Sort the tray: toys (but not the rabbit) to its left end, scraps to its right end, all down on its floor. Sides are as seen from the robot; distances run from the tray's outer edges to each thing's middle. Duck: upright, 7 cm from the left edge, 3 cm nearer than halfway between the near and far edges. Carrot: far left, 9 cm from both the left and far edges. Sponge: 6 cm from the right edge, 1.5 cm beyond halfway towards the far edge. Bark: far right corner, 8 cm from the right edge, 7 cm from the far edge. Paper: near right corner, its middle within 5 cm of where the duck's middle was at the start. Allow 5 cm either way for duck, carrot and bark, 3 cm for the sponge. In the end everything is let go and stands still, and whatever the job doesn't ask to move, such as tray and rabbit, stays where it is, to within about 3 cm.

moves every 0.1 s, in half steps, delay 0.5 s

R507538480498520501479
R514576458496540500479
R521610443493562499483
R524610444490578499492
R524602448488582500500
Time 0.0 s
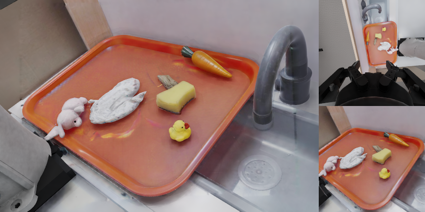C541 R478504372498600499428498431085e396417289

R521596452490582499500
R520596453489582497500
R519598451487582498500
R522604449487578498500
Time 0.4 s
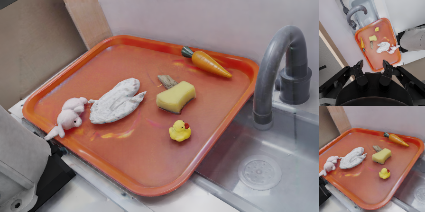C541 R481520362496600496407495463064e396416293

R524608448489574497500
R516590459492550498500
R509568475495528498500
R506528494496512497500
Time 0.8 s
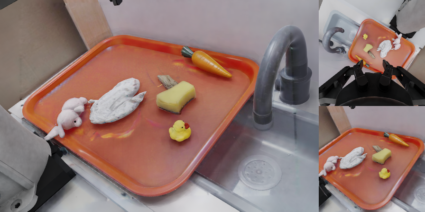C541 R485541350492599492404495527064e404412307

R504506500
R504496503
hold
hold
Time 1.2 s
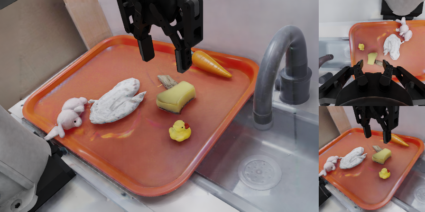C541 R488561340488599489426499568064e425410318

hold
R499530498
R498560496500502500500
R498568496
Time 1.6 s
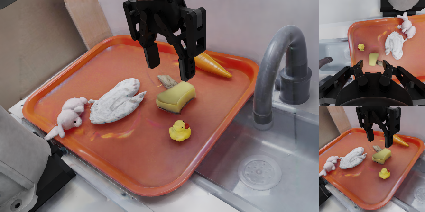C541 R488563340489599489428500570064e431410319

R501548497
R504522498
R500516500
R500510500
hold
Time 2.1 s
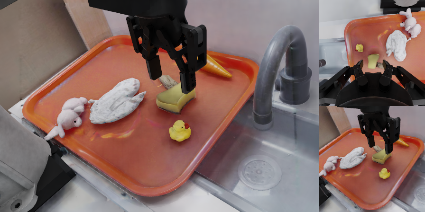C541 R487571340488599488429500570064e438412320

hold
hold
hold
R500500500500500500460
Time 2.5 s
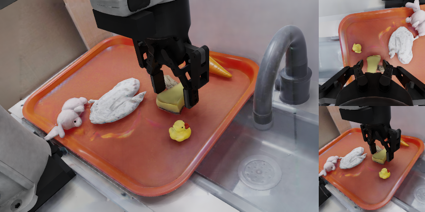C541 R487577339489599489429500570064e448414321

R500500500500500500460
R500500500500500500460
R500500500500500500460
R500500500500500500460
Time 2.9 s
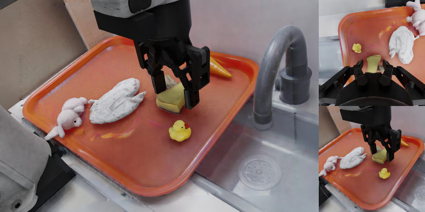C541 R487577339489599489429500570064e448415321

R500500500500500500468
R500500500500500500468
R508482498500508500468
R515464494500514500490
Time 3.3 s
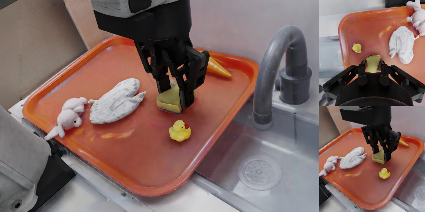C541 R488577339489599489429500570037e448415321

R529466482501536502490
R537484473501558502490
R536512474501548502490
R526522481501532502490
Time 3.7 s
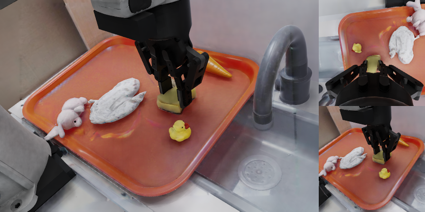C541 R488576339489599489430500571032e448414321

R511526494500516500490
R505524497
R502514499
R500504500
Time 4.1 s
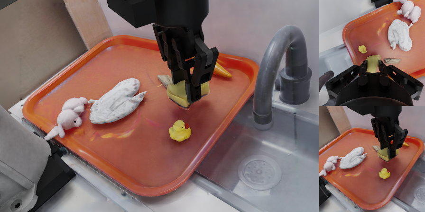C541 R495572334486599493458500591032e444413319

hold
hold
hold
hold
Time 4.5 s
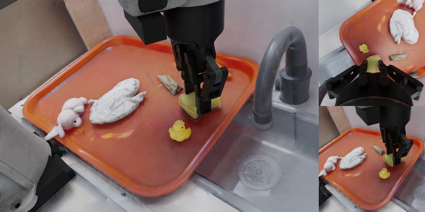C541 R496576333485599494464500593032e450415319

R500500500500500500522
R500500500500500500522
R501478497499500503522
R500456496499502503521
R485438472496510509512
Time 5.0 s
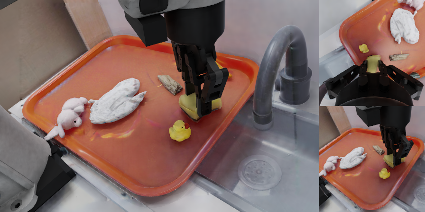C541 R496576333485599494464500593032e451415319

R466442450494516515500
R465468444496514514500
R476488456500508509500
R485504481
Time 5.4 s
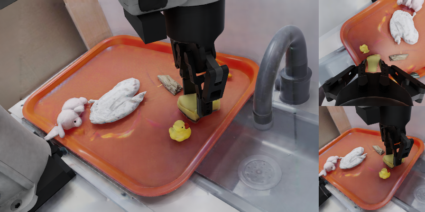C541 R496573332485599494464500593046e448414319

R497502495
R502500504
hold
hold
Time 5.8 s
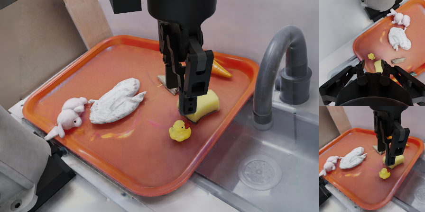C541 R491564323476597493473501596054e434410316

hold
R496530500500500500494
R490558499500500500494
R489566497
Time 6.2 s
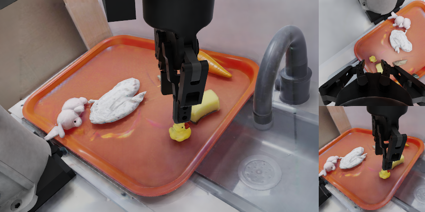C541 R490564322474596493474500597054e436411315

R495548496
R500522496
R498518496
R501510497
R501504497
hold
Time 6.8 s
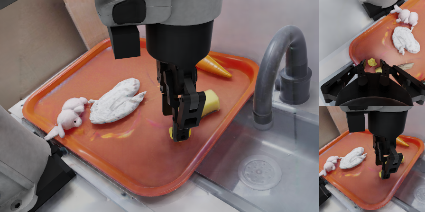C541 R487574322474596494474499597048e446413316

hold
hold
R501500497499500498460
R502500499499500498460
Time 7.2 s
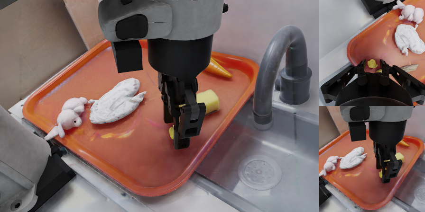C541 R487577321474596494474500597048e450415316

R500500500500500500460
R498500501500500500466
R500500500500500500475
R500500500500500500475
R500500500500500500475
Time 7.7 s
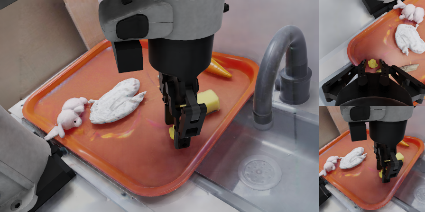C541 R487577321475596493474500597039e450415316

hold
R497474511
R495448521497500499490
R465436558497486499490
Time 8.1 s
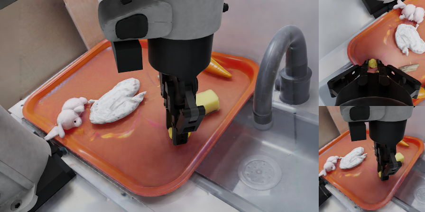C541 R487577321475596493474500597026e448414316

R435448586498474501490
R413474600503462501490
R417484593504454500490
R412494585503450505490
R404498582499448510490
R401504577498450508490
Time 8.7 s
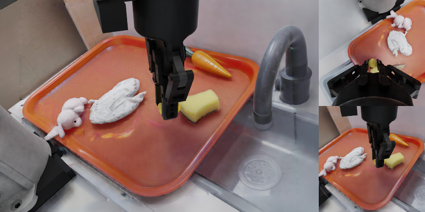C541 R483567329476596490467501594026e435411317

R399510574498452505490
R399524565502460499490
R402534563504468495490
R428544539503484494490
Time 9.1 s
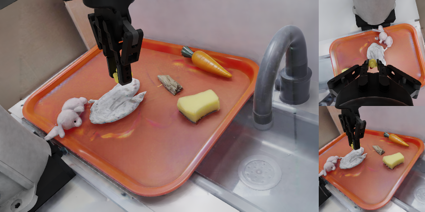C541 R464564348478596483435499576026e421410319

R453548519500496496490
R487538505
R496524502
R502508504
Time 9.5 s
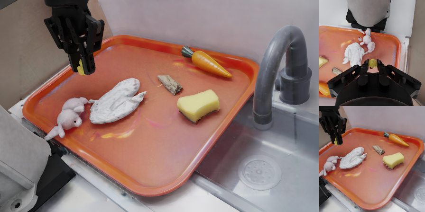C541 R443567363484596476413498549026e419410323

hold
hold
hold
hold
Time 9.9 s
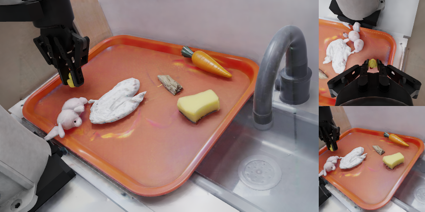C541 R434576367487596476411500545026e427412333

R500500500500500500522
R500500500500500500522
R504480503500502500522
R507462505500502500514
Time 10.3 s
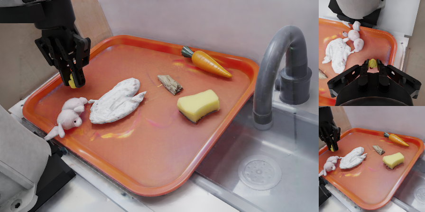C541 R434576367488596476411500545026e428412334

R531434499497510499505
R553422492493518499500
R579448466492524502500
R591480446491526505500
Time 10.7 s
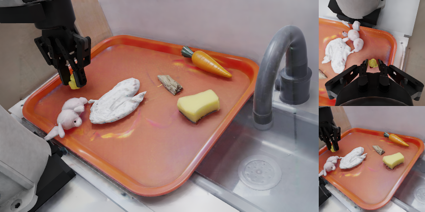C541 R435576367487596476411500546043e425412331

R578510421493524508500
R562512418496522509500
R536512437498514505500
R522518454498508505500
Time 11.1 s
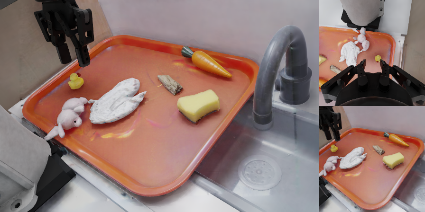C541 R443563366486596475416502554048e416410321

R507514483
R503504496
R499496503
R497498499
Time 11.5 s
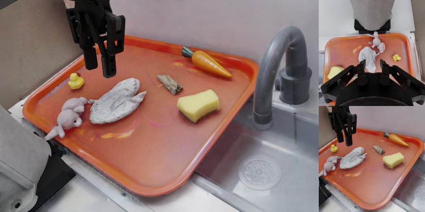C541 R458564350476594474427501569048e420410321

R497500499
hold
hold
R496516497502500499468
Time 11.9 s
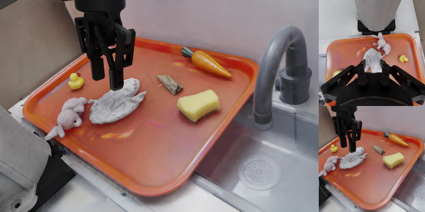C541 R460566346474593474429500571048e424410322

R493534492502500499468
R492540490500500500472
R497530495498500501482
R502516499499500498491
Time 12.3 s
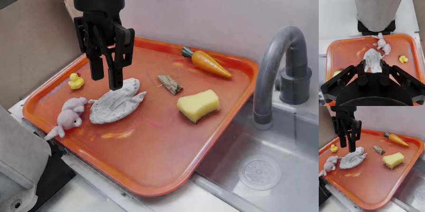C541 R460566346474593474429500570048e425410322

R499512498
R509508484503498501500
R520502473504496503500
R542500452505490502500
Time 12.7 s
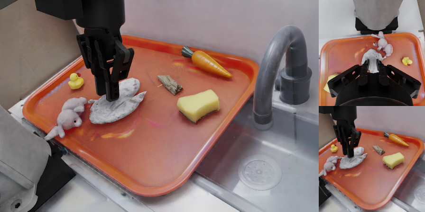C541 R458572345474593475429499571021e431411324

R551500438504482500500
R552500433501482497500
R548500437498480496500
R545502446497480495500
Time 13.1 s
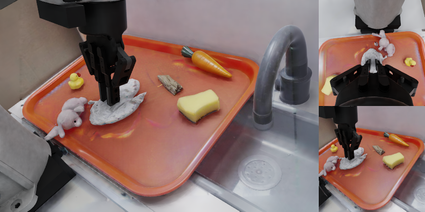C541 R459574343474593475429499570016e435411325

R544502446498482496500
R540504448497486499500
R538502452495488503500
R530502463495492503500
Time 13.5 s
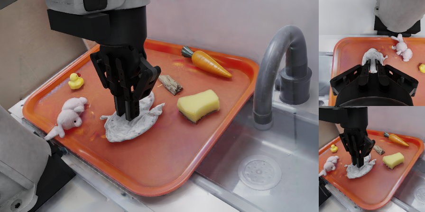C541 R470573330479594474419498559016e438411321

R524500473
R510500485
R503500494
hold
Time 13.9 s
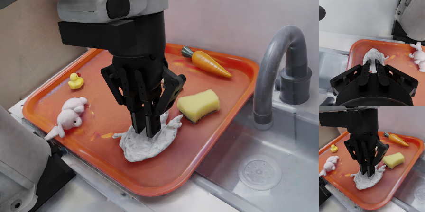C541 R478574321483594470414500551016e440412318

hold
R503482505503494501536
R507462512505490502536
R511444524514478504533
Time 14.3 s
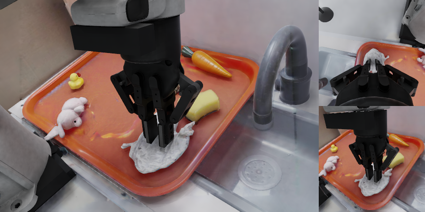C541 R481573316483593469413500549016e443412317

R510444531522466506524
R515456540529456507515
R518464545532448508506
R524478556530442502500
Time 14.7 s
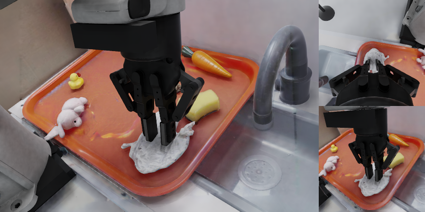C541 R483570318484594470411499546029e437411316

R527488563530436497500
R529498566527434487500
R528502564524434482500
R530508568518432474500
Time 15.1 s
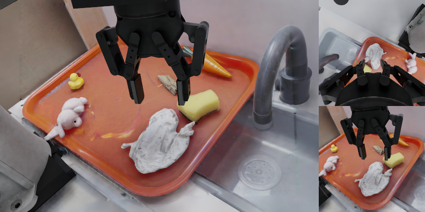C541 R486561325487597481402491518053e424409314

R531512570511432471500
R530518563509446470500
R529522553508460473500
R520520528504478482500
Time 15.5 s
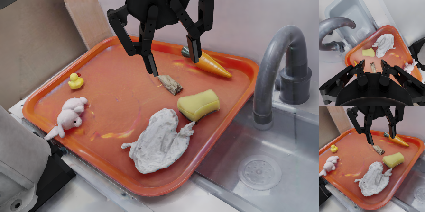C541 R492558338498600497406497467052e423409312

R508516511501492493500
R504504500
hold
hold
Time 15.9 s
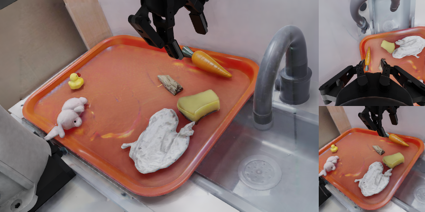C541 R498560353518598510432519429052e431410316

hold
hold
R501510506506510499486
R500518512512520498486
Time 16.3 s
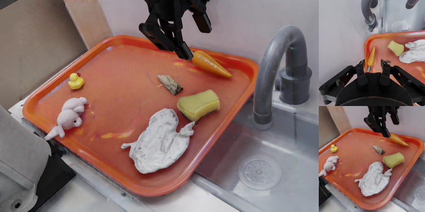C541 R500563355523597512438524425052e438412321

R499534519521530497490
R502542517527536499500
R504544516516520500500
R508542510
R509526509
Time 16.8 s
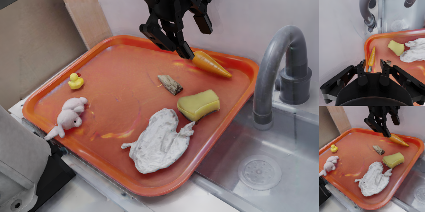C541 R500564356524596514434526429044e441413323

R503518505
R494512494494498506500
R490506490488494511500
R487500489485494515500
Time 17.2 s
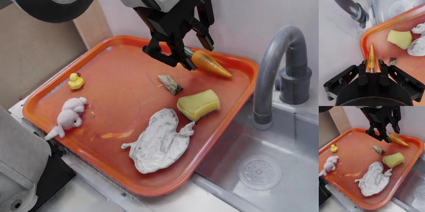C541 R500572358527594521423534446038e456419329

R485500490487494514500
R491502496493496508500
hold
hold
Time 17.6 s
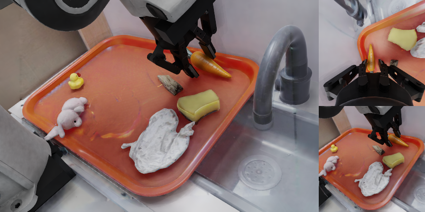C541 R500576358524595519423530444038e460422332

hold
hold
hold
hold
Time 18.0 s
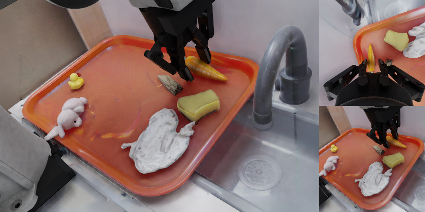C541 R498576357516598512423520439038e455419330

hold
R500500500500500500462
R500500500500500500462
R500500500500500500466
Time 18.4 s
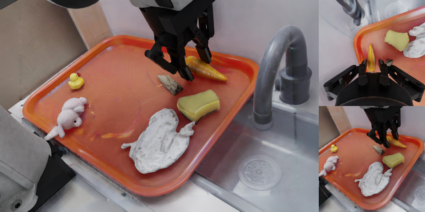C541 R498576357516598512423520440038e455419330

R500500500500500500475
R499502498500500500477
R499502498500500500477
R485482506501500502477
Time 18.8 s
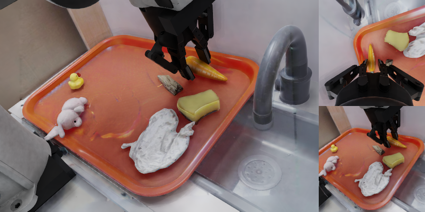C541 R498576357516598512423520440030e455419330

R469464515
R432456535494490506490
R405468552485480510490
R392486566482470512490
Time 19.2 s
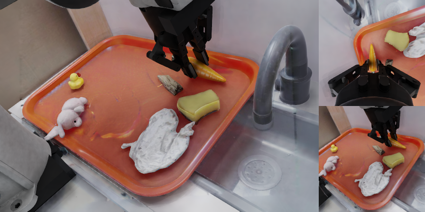C541 R498576357516598512423521440023e454418329

R403490564483462507490
R406502558489462506490
R401506561497464506490
R412516555499478507490
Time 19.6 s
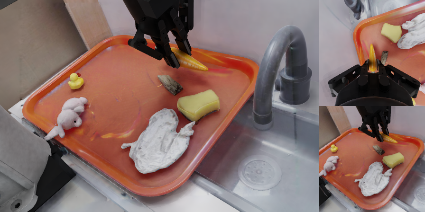C541 R488570361512599510426516434023e444414326

R426524545498492505490
R464526526
R484522516
R500512504
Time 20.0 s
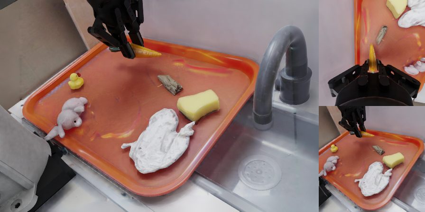C541 R466570375505600503447505415023e433412328

R498508505
R500504504
hold
hold
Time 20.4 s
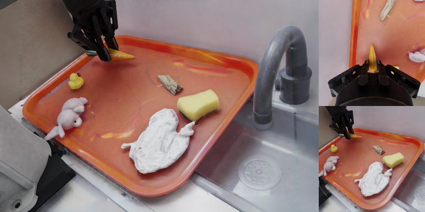C541 R453574383501600502453502412023e434414335

hold
hold
hold
hold
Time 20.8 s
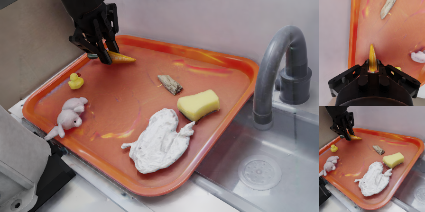C541 R453576383501600502453503412023e435415338

hold
R500500500500500500524
R500500500500500500524
R504490498500500500523
R506478494500500500515
R528464471498502501506
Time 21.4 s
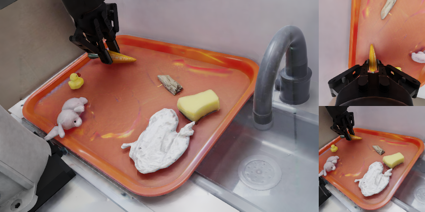C541 R453576383502600502453503412023e435415338

R544458451496506502500
R572464427493528504500
R588470415491550505500
R599482407495558503500
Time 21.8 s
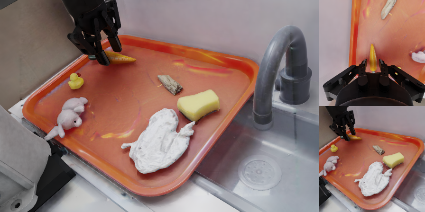C541 R453575383502600503453503412043e434414336

R594486414498558501500
R568494433499538503500
R553494451497522504500
R523498480498510501500
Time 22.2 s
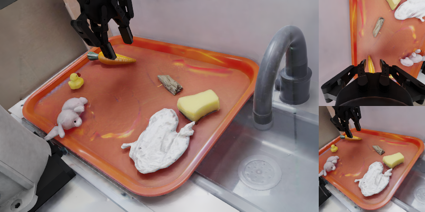C541 R465567372500600499439499421046e427411325

R506500494
R494502501
hold
hold
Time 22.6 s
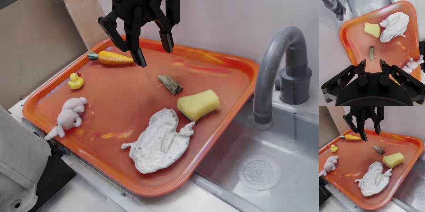C541 R483565355497600498415497447046e429410319

hold
R500528500
R500554500
R500564500
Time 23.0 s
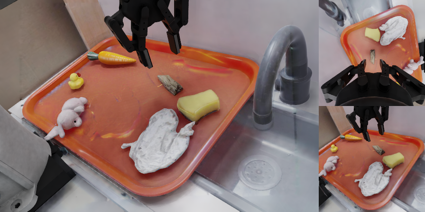C541 R485565354497600498414496449046e431410320

R504548503
R505524502
R502518499
R500510500
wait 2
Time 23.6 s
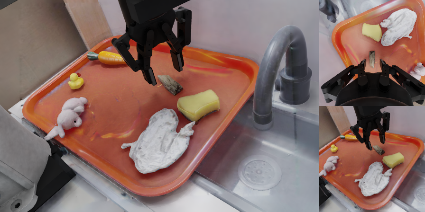C541 R484575354497600498414496449046e443414327

hold
hold
hold
R500498500500500500460
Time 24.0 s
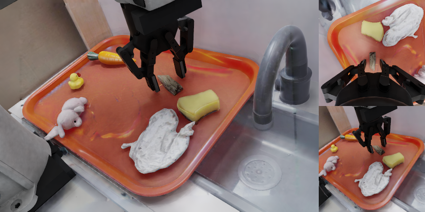C541 R484578354497600498414496449046e447415329

R500500500500500500460
R500500500501500502460
R500500500501500502467
R502500499500500500477
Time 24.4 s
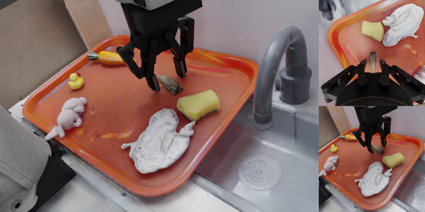C541 R484578354497600498414497449046e447415329

R500500500500500500481
R500500500500500500481
R500500500500500500481
hold
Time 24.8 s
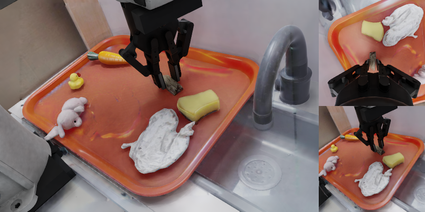C541 R484577354497600498414496449021e447415329

hold
R516478496500514500490
R532456492500526500490
R558460484500554500490
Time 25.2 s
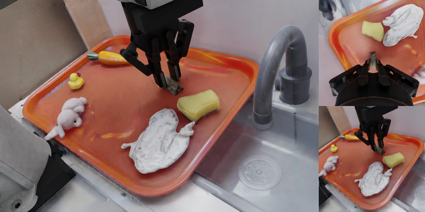C541 R484577354497600498414496449019e447415328

R569482480500578500490
R566516482501566502490
R555524488501550502490
R530526497500526500490
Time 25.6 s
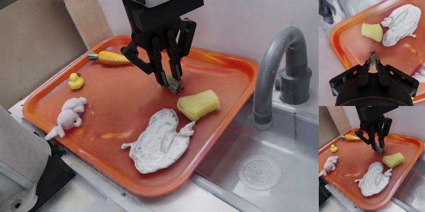C541 R487575353497600498410497456019e446415328

R515526499
R502516499
R503506501
R504498503
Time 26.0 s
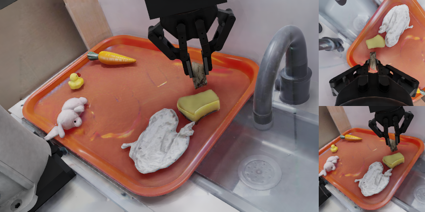C541 R500573349496600500400496503019e447415325

R501498502
hold
hold
R500498500500500500540
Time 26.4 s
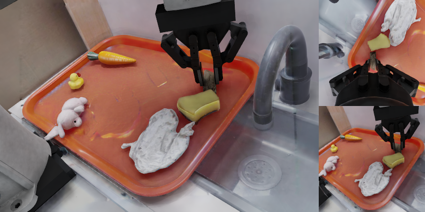C541 R502577348497600500400497509019e453417328

R500498500500500500540
R500466500500500500540
R500436500500500500540
R500392500500500500540
R500376496498500501539
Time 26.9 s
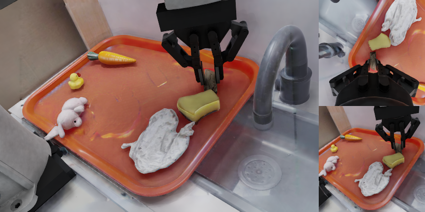C541 R503577348497600500400497509019e452417327

R500396496498500501530
R500426496498500501521
R501474497498500501512
R503494496
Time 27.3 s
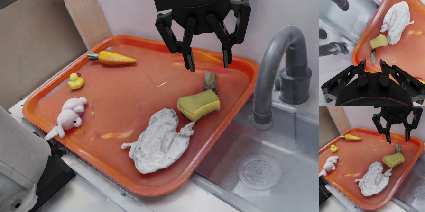C541 R503564349497600501400497509055e441413322

R501504497
R503504496
R503502496
hold
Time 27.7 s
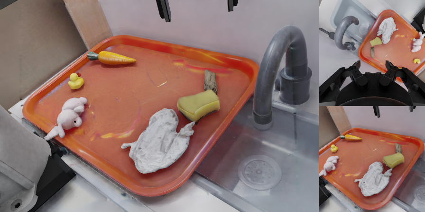C541 R503548349496600500400496509083e424409313

hold
hold
hold
hold
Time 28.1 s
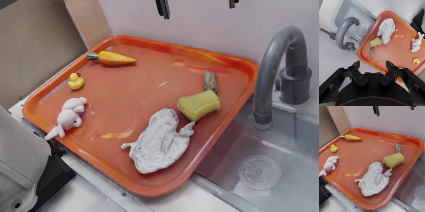C541 R503548349496600500400496509085e424409313

hold
hold
hold
hold
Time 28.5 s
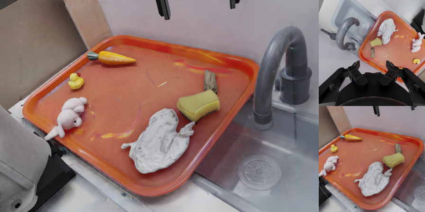C541 R503548349496600500400496509085e424409313

hold
hold
hold
hold
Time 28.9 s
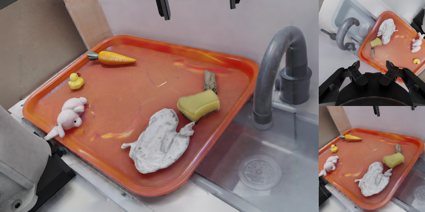C541 R503548348496600500400496509085e424409313

done
